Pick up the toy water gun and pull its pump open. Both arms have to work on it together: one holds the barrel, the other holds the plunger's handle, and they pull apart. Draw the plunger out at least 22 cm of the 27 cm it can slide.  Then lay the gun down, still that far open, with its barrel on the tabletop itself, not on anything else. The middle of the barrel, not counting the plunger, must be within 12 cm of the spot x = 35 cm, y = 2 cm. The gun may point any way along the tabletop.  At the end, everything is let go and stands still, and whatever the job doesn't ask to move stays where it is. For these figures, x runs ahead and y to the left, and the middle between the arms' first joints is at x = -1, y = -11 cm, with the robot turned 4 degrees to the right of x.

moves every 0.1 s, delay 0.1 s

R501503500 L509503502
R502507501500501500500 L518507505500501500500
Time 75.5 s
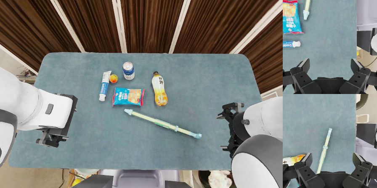C568 R564614261500600501493501400085e553529143 L440615268502600498490499401085e428529151

R504512501500503500500 L531513508500502500500
R505518502500504500500 L542519511500503500500
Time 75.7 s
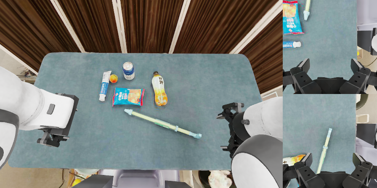C568 R564614261500600501493501400085e553529143 L442616269501600499489500401085e428529152

R506520502500504500500 L542521511
R507523502500505500500 L544524511499502500500
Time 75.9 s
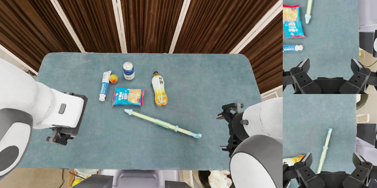C568 R564616261500600501492501400085e553529143 L448618271501600500486500401085e428528155

R507525502500505500500 L544525512498502499500
R507526503500506500500 L546525513498502499500
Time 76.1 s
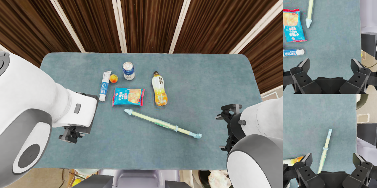C568 R565618261500600501490501400085e553528144 L454621272500600500485500401085e429526158

R506521502500505500500 L536519510
R506521502500505500500 L537519511498501499500
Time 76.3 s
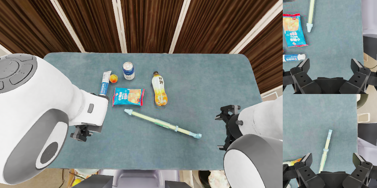C568 R565621261500600501488501401085e553528145 L459624273500600500483500401085e430525162

R507523503500505500500 L539521512499501499500
R507526503500506500500 L544524513499502499500
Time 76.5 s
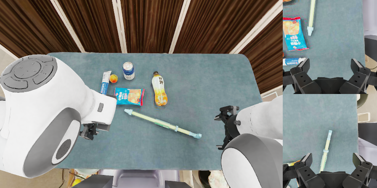C568 R566624262500600501487501401085e553527147 L463626275500600500482500402085e430524166

R506522502500505500500 L536520510
R506524502499505500500 L537522510498502499500
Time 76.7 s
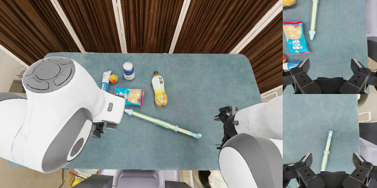C568 R566627262500600501485501401085e553527148 L469629276500600501480501402085e432523170

R507525502500505500500 L539524512
R507529502500506500500 L543527513499502499500
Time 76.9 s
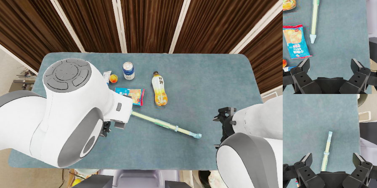C568 R567629262500600501484501401085e553526150 L473632277500600501479501402085e433522174

R506524501500505500500 L536523510
R506526501499505500500 L537526509498502499500
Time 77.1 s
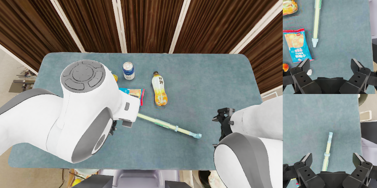C568 R568632262500600501482501402085e553525152 L478635279500600501477501403085e434522179

R506528502500506500500 L537528510498502499500
R507531502500507500500 L541531512499502499500
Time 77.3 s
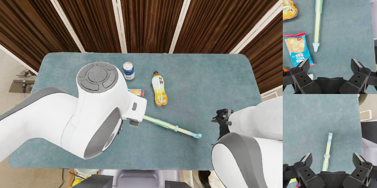C568 R568635262500600501480501402085e553525154 L482638280500600501476501403085e436521183

R506526501500506500500 L533526510
R506529501499506500500 L533529510498502500500
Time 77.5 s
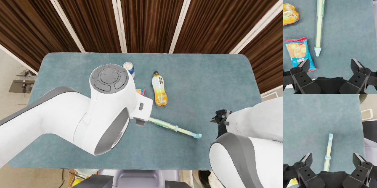C568 R569639262500600501478501402085e553524156 L488641281501600501475501403085e438521188

R506531502500506500500 L533531511499503501500
R506533502500506500500 L533532512499503501500
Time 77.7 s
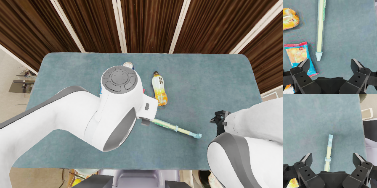C568 R569642263500600501476501403085e553523159 L491645282501600500473501404085e440522193

R506537501499506500500 L536537511499504501500
R506538501499507500500 L535539511499504501500
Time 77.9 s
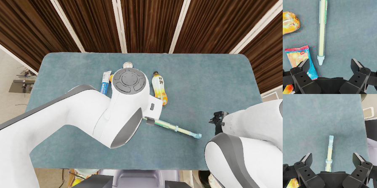C568 R570646263500600501474501403085e554523162 L496649283501600501471501404085e442523198

R505532501499506500500 L530534510
R505530501499505500500 L526532509499502500500
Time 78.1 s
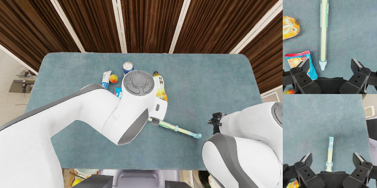C568 R570651263500600500472500404085e555522166 L500653284500600500469500405085e444524204

R504527501500505500500 L523528508500502500500
R504525501500505500500 L520525507
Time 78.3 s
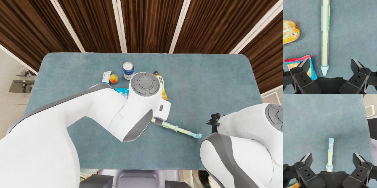C568 R571654263500600500471500404085e555521170 L503657285501600500468500405085e445525208

R503520500500504500500 L516519505
R503518500500504500500 L514517504500501500500
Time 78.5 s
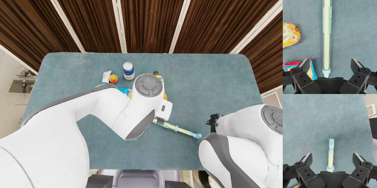C568 R571657263500600500469500405085e556521173 L505660286500600500467501406085e446526211

R503516501500504500500 L512515504
R502515500500504500500 L511514504
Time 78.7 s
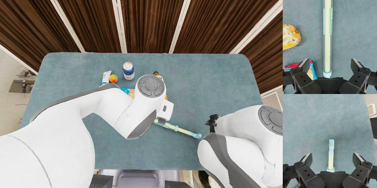C568 R571658263500600500468500405085e556521175 L506661286501600500466501406085e447527213

R502515500500503500500 L511514503500501500500
R502513500 L510513503
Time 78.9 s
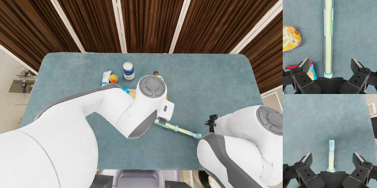C568 R571659263500600500468500405085e556521176 L507662286501600501466501406085e448528215

R502513500500503500500 L510513502
R502513500500503500500 L510514502
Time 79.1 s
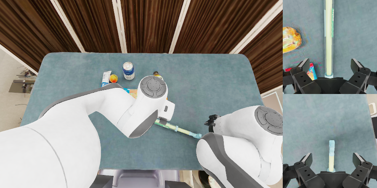C568 R571660264500600500468500405085e556521178 L507663287501600500465501406085e448528216

R502512499500503500500 L509512502
R502510499 L507510502
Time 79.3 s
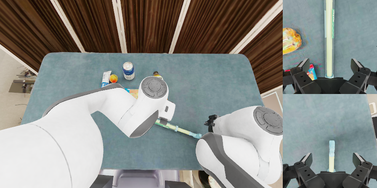C568 R571661264500600500467500406085e557521179 L508665287501600500465501406085e448529217

R502508499 L505508502
R502507500 L504507502
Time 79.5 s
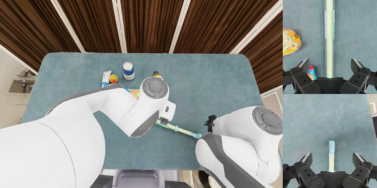C568 R571662263500600499467499406085e557521179 L508665287501600500465500406085e449529217

R502506500 L504506502
R501505499 L504505501
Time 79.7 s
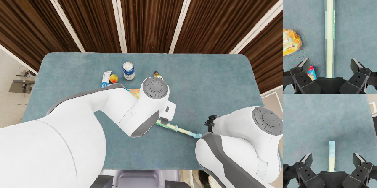C568 R572663264500600500466500406085e557521180 L509666287501600500465501406085e449529218

R500504499 L502504501
R500502499 L501502501
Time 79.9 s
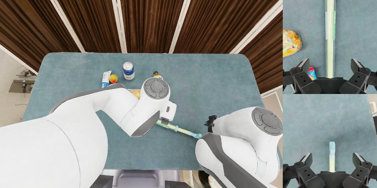C568 R572663263500600500465500406085e557521181 L510666287501600500465501406085e449530219

hold
hold
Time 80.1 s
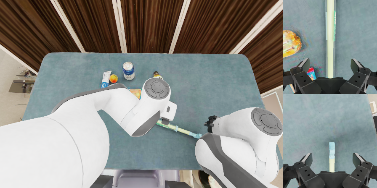C568 R572664263500600499465499406085e557521181 L510667287501600500465500406085e450530219

hold
hold
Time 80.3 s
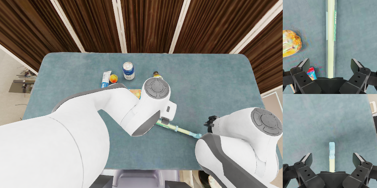C568 R572664263500600500465500406085e557521181 L510667287501600500465501406085e450530219

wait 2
R500510500 L499511499
R500522500 L499522499
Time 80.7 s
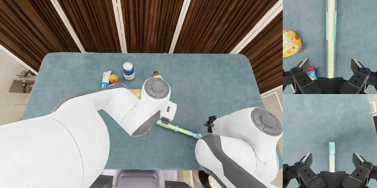C568 R572664263500600500465500406085e557521182 L510667287501600501465501406085e450530219

R500532500500500500486 L499533499500500501486
R500537499499500500486 L499538498499500500486
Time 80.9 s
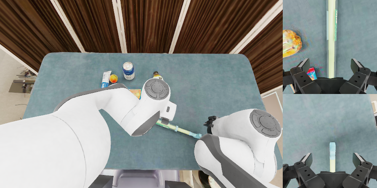C568 R572667263500600501465501406081e558522185 L509670288500600501465501406081e451531221

R500536500499500500490 L500536497499500500490
R500528501 L500527498
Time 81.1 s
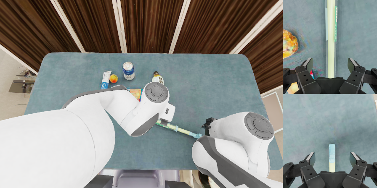C568 R572672263500600501465501406071e559522190 L509676287500600501465501406071e452533225

R500523502 L501521500
R500518503 L502516501
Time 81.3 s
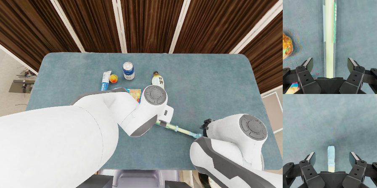C568 R572676262500600501465501406071e559523195 L509680287500600500465500406071e453535227

R500515504 L502513502
R500514505 L502512502
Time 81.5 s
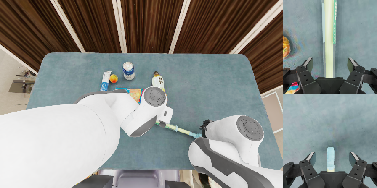C568 R572678262500600501465501406071e560524197 L509681287500600500465500406071e454536228

R500513505 L502511502
R500513505 L502511502
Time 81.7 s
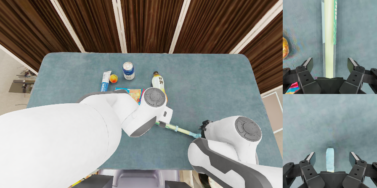C568 R572679262500600501465501406071e560524199 L509683287500600500465500406071e454537229

R500513505 L502511502
R501511505 L502510502
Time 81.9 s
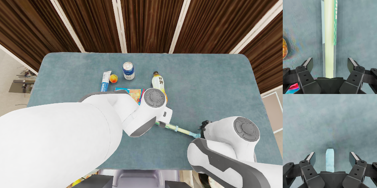C568 R572681262500600501465501406071e561525201 L509684287500600500465500406071e455537230

R501508505 L501507502
R501505505 L501505502
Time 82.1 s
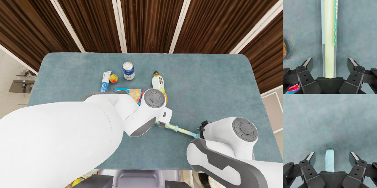C568 R572682262500600501465501406071e561525203 L509685287500600500465500406071e455538231

R501503506 L501502502
R501502505 L502501502
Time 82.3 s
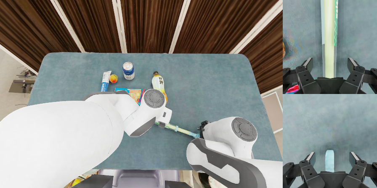C568 R572682262500600500465500406071e561526203 L509686287500600500465500406071e455538231

R500502504 L502501501
R500502502 L502501501
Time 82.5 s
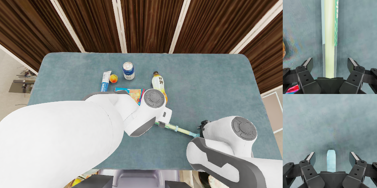C568 R572683263500600501465501406071e561526204 L509686287500600500465500406071e455538231

hold
hold
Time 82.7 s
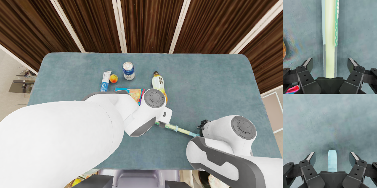C568 R572683263500600500465500406071e561526205 L509686287500600500465500406071e455538231

hold
hold
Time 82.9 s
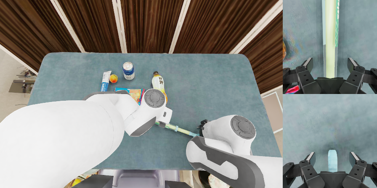C568 R572683263500600500465500406071e561526205 L510686287500600500465500406071e455539231

hold
hold
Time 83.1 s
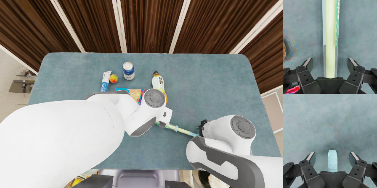C568 R572683263500600500465500406071e561526205 L510686287500600500465500406071e455539231

hold
R500499500500500500460 L499500500500500500460
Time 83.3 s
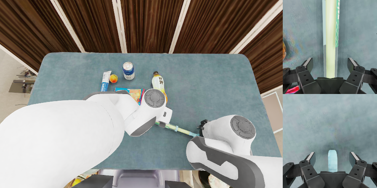C568 R572683263500600500465500406071e561526205 L510686287500600500465500406071e455539232

R500499500500500500460 L499500500500500500460
R500499500500500500460 L499500500500500500460
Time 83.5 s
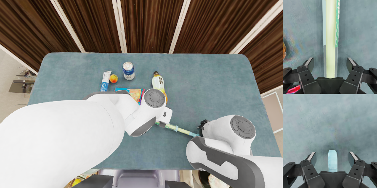C568 R572683263500600500465500406059e561526205 L510686287500600500465500406059e455539232

R500499500500500500460 L499500500500500500460
R500499500500500500460 L500500500500500500460
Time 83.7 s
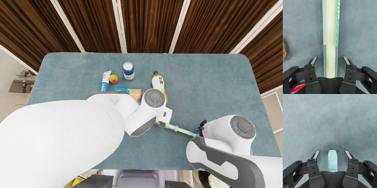C568 R572683263500600500465500406041e561526205 L510686287500600500465500406041e455539232

R500499500500500500460 L500500500500500500460
R500499500500500500467 L500500500500500500468
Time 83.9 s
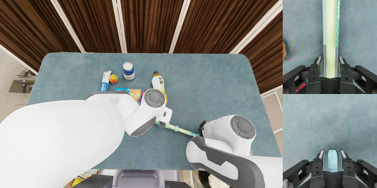C568 R572683263500600500465500406024e561526205 L510686287500600500465500406026e455539232

R500499500500500500476 L500500499500500500474
R500499500500500500484 L500500499500500500474
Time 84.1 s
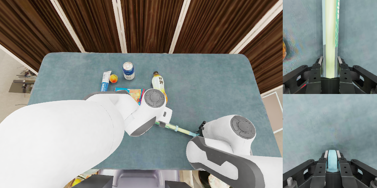C568 R572683263500600500465500406015e561526205 L510686287500600500465500406026e455539231

R500499500500500500485 L500500499500500500474
R500499500500500500485
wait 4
R500489500 L500489499
R500478500 L500479499
R500462499 L499462499
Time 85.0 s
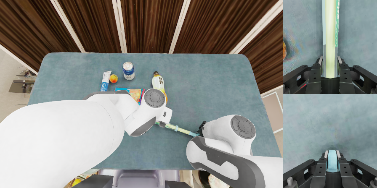C568 R572682264500600500465500406015e561525203 L510685288500600501465501406026e455538231

R499448498 L498447498
R498442497 L497439497
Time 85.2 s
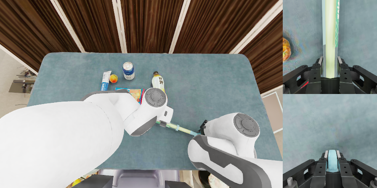C568 R573677264500600500465500406015e560524197 L510681288500600502465502406026e454536228

R497441496 L496437495
R497458494 L495454494
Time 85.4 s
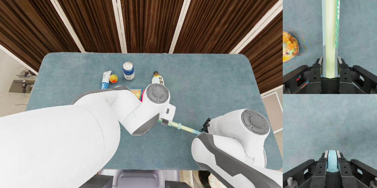C568 R573668265500600500465500406015e558522187 L511672289500600502465502406026e452533223

R496476493 L493471493
R496493492 L491486492
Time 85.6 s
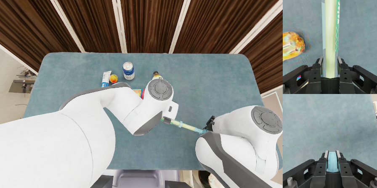C568 R573661266501600502465502406015e557521181 L512666289500600503465503406026e451531220

R496502491 L491494492496500500490
R496506491 L492496492496500500490
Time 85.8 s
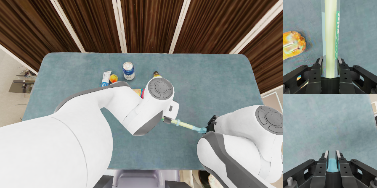C568 R573660265501600501465502406007e556521179 L511666289500600502466502406026e450530219

R496505493498500501493 L494495494
R497503496 L497494496
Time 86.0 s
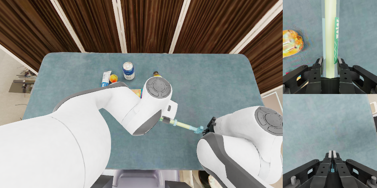C568 R573661264501600500465501406001e556521179 L510666288500600500466500406026e450530219

R498502499 L499495497
R500500500 L500500500
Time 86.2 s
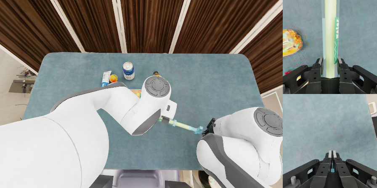C568 R572662263501600500465500406001e556521179 L509665287500600500466500406026e449529218

L500500500
hold
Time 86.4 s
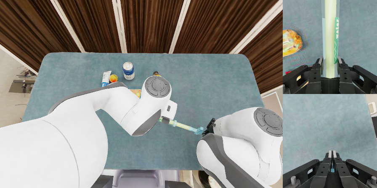C568 R572662263501600500465500406001e556521179 L509665287500600500465500406026e449529218

hold
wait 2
R500500500500500500540
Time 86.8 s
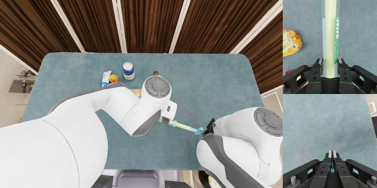C568 R572662263501600500465500406001e556521179 L509665287500600500465500406026e449529218

R500500500500500500540
R500500500500500500540
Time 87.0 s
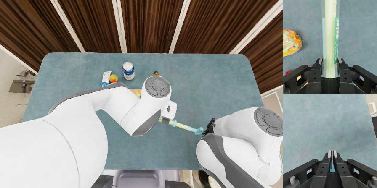C568 R572662263501600500465500406013e556521179 L509665287500600500465500406026e449529218

R500500500500500500538
R500500500500500500530
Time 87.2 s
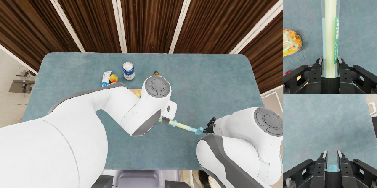C568 R572662263501600500465500406029e556521179 L509665287500600500465500406026e449529218

R500500500500500500521
R500500500500500500514
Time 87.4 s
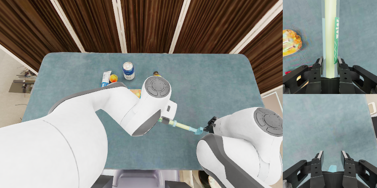C568 R572662263501600500465500406046e556521179 L509665287500600500465500406026e449529218

R500500500500500500505
hold
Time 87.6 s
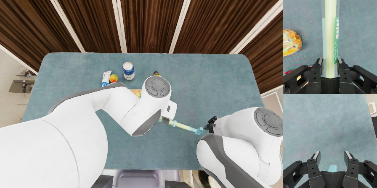C568 R572662263501600500465500406051e556521178 L509665287500600500465500406026e449529218

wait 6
R496495502
R492489504
R487487506
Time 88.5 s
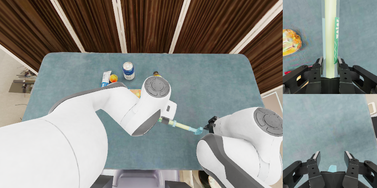C568 R572661263500600499465499406051e556521178 L509665287500600500465500406026e449529218

R484487508
R484489508 L501500501
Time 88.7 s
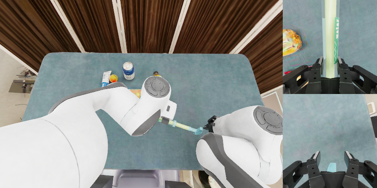C568 R570660264500600499465499406051e556521177 L509665287500600500465500406026e449529218

R487493506 L501500501
R489495505
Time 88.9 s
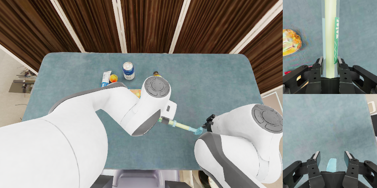C568 R569659265500600500466500406051e556521176 L509665287500600500465500406026e449529218

R489496505
R489497505
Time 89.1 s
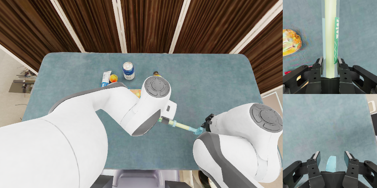C568 R568658265500600500466500406051e556521176 L509665287500600500465500406026e449529218

R490497505
R491497505501500500500
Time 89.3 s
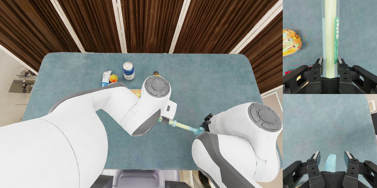C568 R566658265500600500466500406051e555521176 L509665287500600500465500406026e449529218

R491497505
R493498504
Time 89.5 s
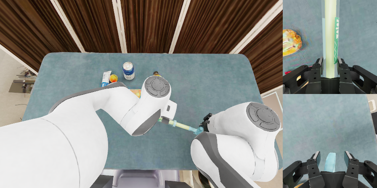C568 R566658265500600500466500406051e555521176 L509665287500600500465500406026e449529218

R494498504
R495498504
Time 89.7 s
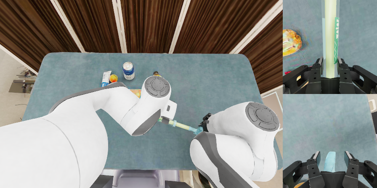C568 R565658265500600500466500406051e555521176 L509665287500600500465500406026e449529218

R496498504
R496498504
R497498503
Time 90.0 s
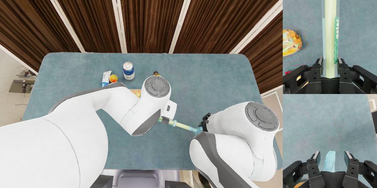C568 R565658266500600500466500406051e555521176 L509665287500600500465500406026e449529218

R498499502
hold
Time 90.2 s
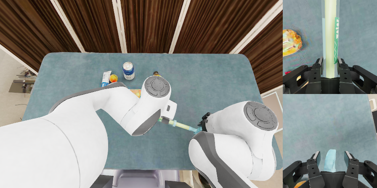C568 R564658266500600500466500406051e555521176 L509665287500600500465500406026e449529218

hold
hold
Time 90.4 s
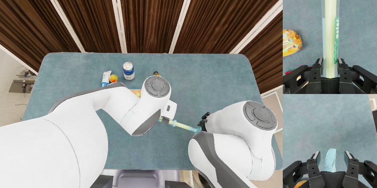C568 R564658266500600500466500406051e555521176 L509665287500600500465500406026e449529218

hold
R501500500500500500460
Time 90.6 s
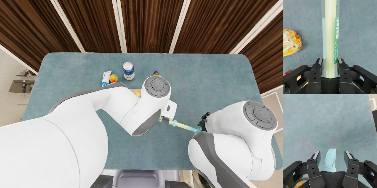C568 R564658266500600500466500406051e555521176 L509665287500600500465500406026e449529218

R501500500500500500460
R501500500500500500460
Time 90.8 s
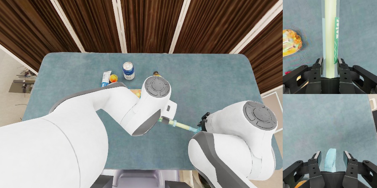C568 R564658266500600500466500406039e555521176 L509665287500600500465500406026e449529218

R501500500500500500461
R501500500500500500470
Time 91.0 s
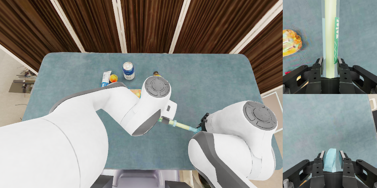C568 R564658267500600500466501406021e555521176 L509665287500600500465500406026e449529218

R501500500500500500479
R501500499500500500483
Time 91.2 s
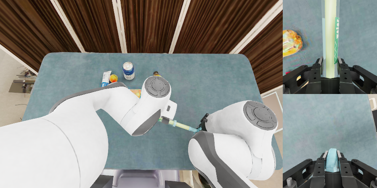C568 R564658267500600500465500406017e555521176 L509665287500600500465500406026e449529218

R501500499500499500483
R501500499500499500483
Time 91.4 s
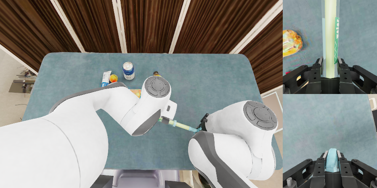C568 R564658267500600500465500406017e555521176 L510665287500600500465500406026e449529218

hold
hold
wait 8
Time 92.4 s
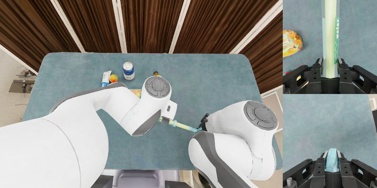C568 R564658267500600500465500406017e555521176 L510665287500600500465500406026e449529218

hold
R505501495500498500490 L491500498500498500490
R510501491500496501490 L482501495500496501490
R517502487500494501490 L469501490500494501490
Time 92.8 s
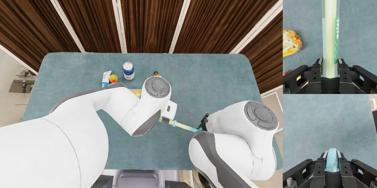C568 R565658266500600500467500406017e555521176 L509666287500600500466499406026e449529218

R523501484501493502490 L458500487501492501490
R521500485501493502490 L459497487502492501490
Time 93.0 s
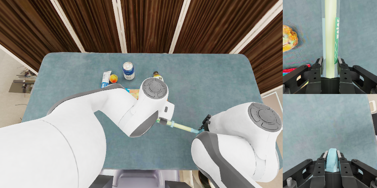C568 R568658264499600500470499405017e556521175 L504667285498600499469498405026e448529217

R523500487502493502490 L456496486502492501490
R524501489502492502490 L455495484502491500490
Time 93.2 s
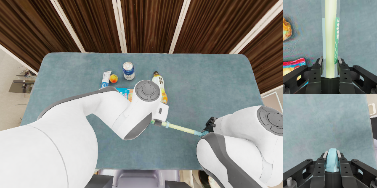C568 R571659262498600500473499404017e556521174 L498667283496600499473498404026e447527214

R523502491502493501490 L457496484502491500490
R525504495502492501490 L454496483503491500490
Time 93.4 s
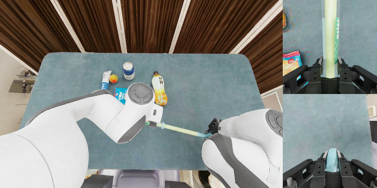C568 R575659261496600500477499403017e557521174 L492668281495600499476498403026e445526212

R526505498502492501490 L453497482503490500490
R526506500501492501490 L456497483502490500490
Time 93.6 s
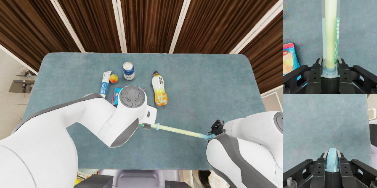C568 R578659260495600500481499402017e558521173 L486668279495600499480498402026e443525209

R527511504501492501490 L454500483502490500490
R529516509501492501490 L454503483502490500490
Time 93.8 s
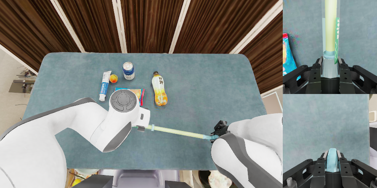C568 R581660259494600501485500401017e559521174 L479668277494600499484498401026e442524206

R525517511500493501490 L461503486502491500490
R520528511500495501490 L471514490502493500490
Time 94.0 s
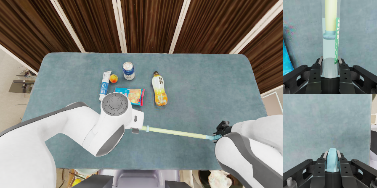C568 R585661260494600501489501401017e560521177 L473670274493600498488497401026e441523204

R514536510499497500490 L480522494503495499490
R509534509 L488521497503497499490
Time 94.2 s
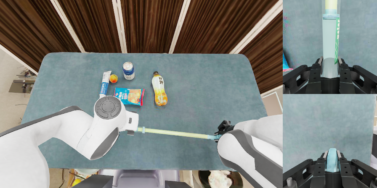C568 R587664260493600502491501400017e561521181 L470672273493600499491498400026e440523204

R506535507 L493525500502498499490
R504533507 L497524503
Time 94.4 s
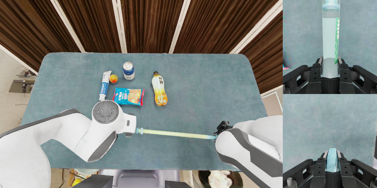C568 R587668260493600501492501400016e562522187 L468675271492600499492499400026e440524207

R504530507 L499522505
R504524507 L500516505
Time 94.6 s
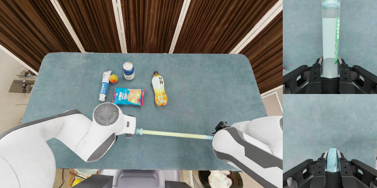C568 R587672260493600501492500400016e563523191 L468679271492600499492499400026e441525210

R504521507 L500514506
R504518507 L501511508
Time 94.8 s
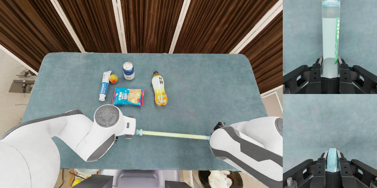C568 R587674260493600500492500400016e563523194 L468681270492600499493498400026e441526213

R504517507 L501510509
R503517507 L501510509
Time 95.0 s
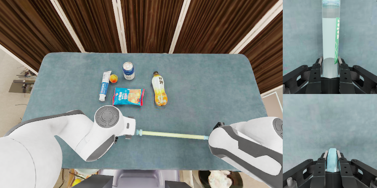C568 R588676260493600501492500400016e564524196 L467683270492600499493499400026e441527215

R503515507 L502508509
R502515507 L503508508
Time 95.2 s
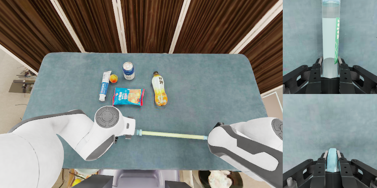C568 R588677260493600501492500400016e564524198 L467684270492600499493499400026e442527217

R502516507 L503509508
R501514507 L504507508
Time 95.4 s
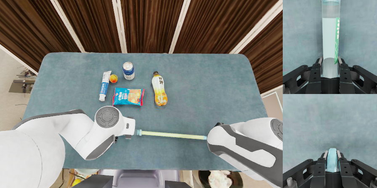C568 R588678260493600501492500400016e564525199 L467685271492600499493499400026e442528218

R501512507 L504505507
R501510507 L504503507
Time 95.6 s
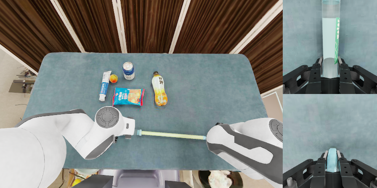C568 R588679260493600500492500400016e564525201 L467686271492600499493498400026e442528219

R501508507 L504501507
R500507507 L504500507
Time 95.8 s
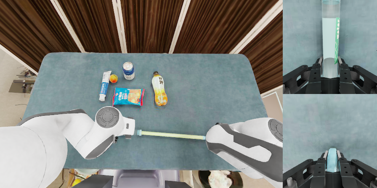C568 R588680261493600500492500400016e564525201 L467687271492600499493498400026e442529219

R500507506 L504500507
R500507505 L504500506
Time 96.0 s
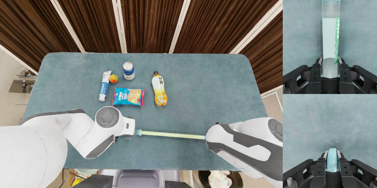C568 R588680261493600501492500400016e564525202 L467687271493600500493499400026e442529220

R500506503 L504500505
R499504502 L504500503
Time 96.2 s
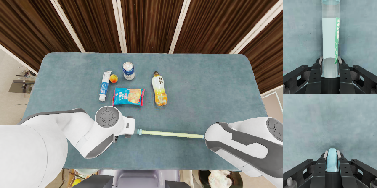C568 R589681262494600501492500400016e564526204 L467687272493600500493500400026e442529220

R499502500 L503499502
L502499501
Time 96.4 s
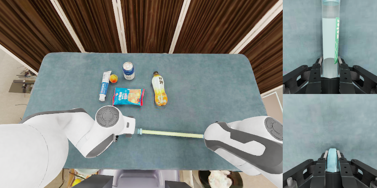C568 R589681263494600501492500400016e564526204 L468687272493600500493500400026e442529220

hold
hold
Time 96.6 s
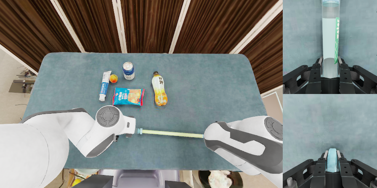C568 R588681263494600501492500400016e564526204 L468687273494600501492500400026e442529220

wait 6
R499500498500500501521 L500499499500500500520
R499500498500500501521 L499499499500500500520
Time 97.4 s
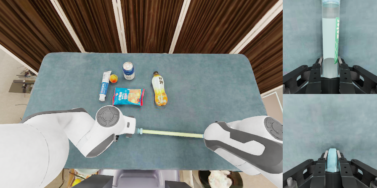C568 R588681263494600501492500400016e564526205 L468687273494600501492500400026e442529220

R499500498500500501521 L499499499500500500520
R501499501501501500513 L498500498499500500512
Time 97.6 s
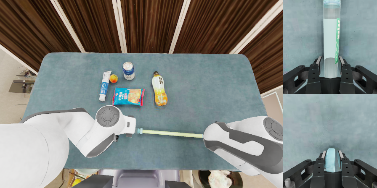C568 R588682261493600499493499400032e564526205 L468686273494600501493501400042e442529220

R502496505502501500505 L498501497
R503496505 L498501496
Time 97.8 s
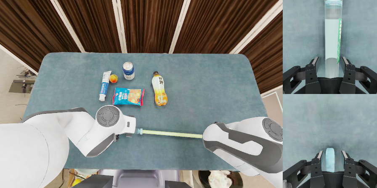C568 R588682261493600500493499400037e564526205 L468686273494600501493501400046e442529220

R502496504 L498501496
R502496503 L498501496
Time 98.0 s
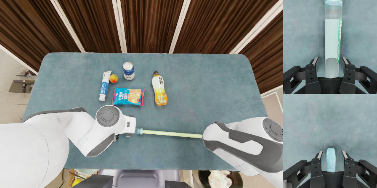C568 R588682261494600500492500400037e564526205 L468686273494600501493501400046e442529220

R501496503 L498501496
R501497502 L498501496
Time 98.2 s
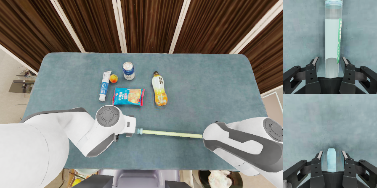C568 R588682262494600501492500400037e564526205 L468686273494600501493501400046e442529220

R501498501 L498500497
L498500498
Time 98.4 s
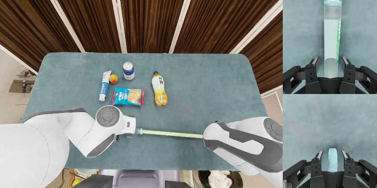C568 R588682262494600501492501400037e564526205 L468687273494600501493500400046e442529220

R501489499499500500524 L498490500500501501516
R500480499499500500524 L498479500500500501516
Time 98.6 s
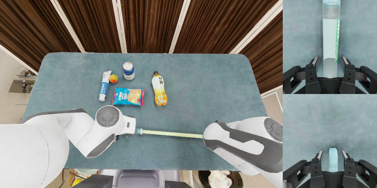C568 R588681263494600501493501400041e564526204 L468687272494600500493499400049e442529220

R500463498499500500540 L499462501500500501532
R501450497499502501532 L499447501501500500524
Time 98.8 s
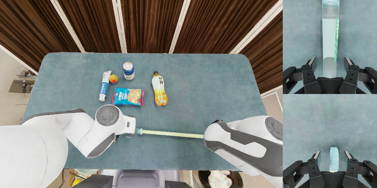C568 R588678263494600501494501400057e564525200 L468684272494600498493498400065e442528217

R501438495499503501528 L498435501502501500520
R501432494500503500519 L497429500503501501512
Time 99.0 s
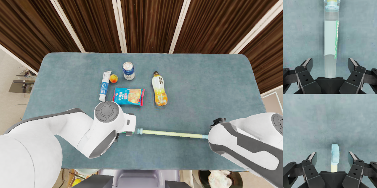C568 R588671264493600501495500400074e563523192 L469676273494600498494497400082e440525209

R501434493500503500511 L496431498503501501500
R501439492 L496435497
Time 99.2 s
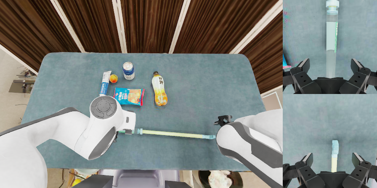C568 R588660264492600502494501400085e562522181 L468666274494600498493498400085e439522199

R501459491499503499500 L498455496
R501478491498503498500 L500474495
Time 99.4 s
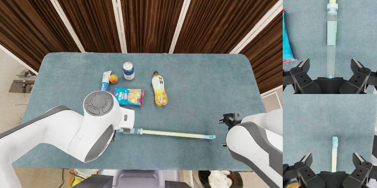C568 R588652264492600503494503400085e560521173 L467658274493600500493499400085e437521190

R501494492497502498500 L502490495
R501502492496502498500 L503498495
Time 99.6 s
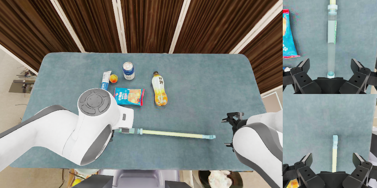C568 R588649264492600504494504400085e559522169 L467655273493600501493500400085e437521186

R501505492496502498500 L503501496
R502505492496502498500 L504500498
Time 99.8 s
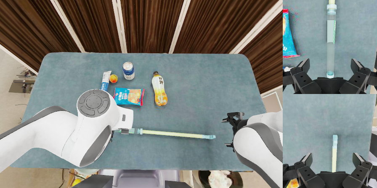C568 R588649264492600503494503400085e559522169 L467655273493600500493500400085e436521186

R502504494497502499500 L503499499
R501503497 L502498500
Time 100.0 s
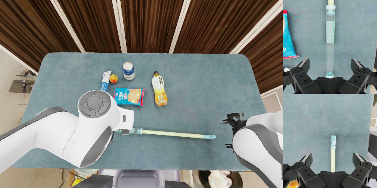C568 R588650262493600502493501400085e559522169 L468656272493600500492500400085e436521186

R501502499
L499499501
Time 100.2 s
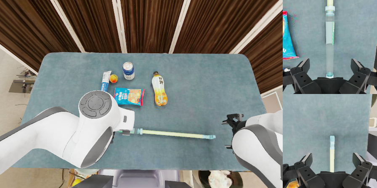C568 R588650262493600501493500400085e559522169 L468656272493600500492500400085e436521186

L499499501
hold
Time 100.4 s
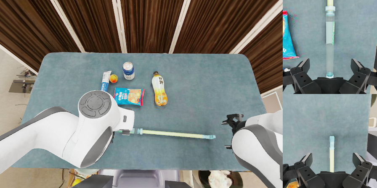C568 R588650262493600501492500400085e559522169 L468655272493600500492500400085e436521186

hold
hold
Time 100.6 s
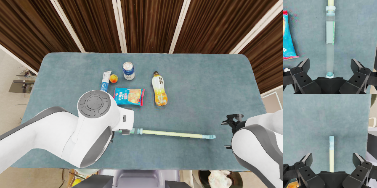C568 R588650262493600501492500400085e559522170 L468655272493600500492500400085e436521186

hold
hold
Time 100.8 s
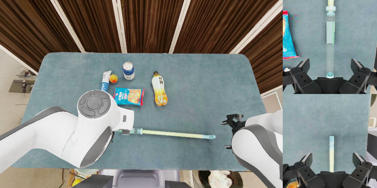C568 R588650262493600501492500400085e559522170 L468655272494600500492500400085e436521186

hold
hold
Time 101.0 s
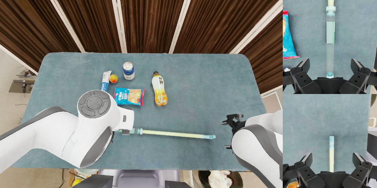C568 R588650262493600501492500400085e559522170 L468655272494600500492500400085e436521186

hold
hold
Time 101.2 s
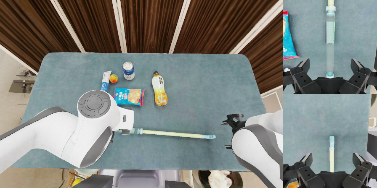C568 R588650262493600501492500400085e559522170 L468655272493600500492500400085e436521186

hold
hold
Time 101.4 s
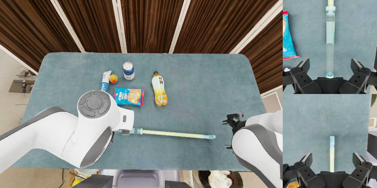C568 R588650262493600501492500400085e559522170 L468655272493600500493500400085e436521186

hold
hold
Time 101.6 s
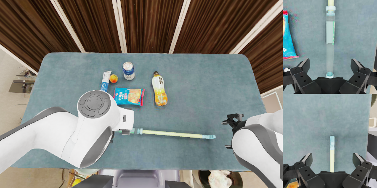C568 R588650262493600501492500400085e559522170 L468655272493600500493500400085e436521186

done
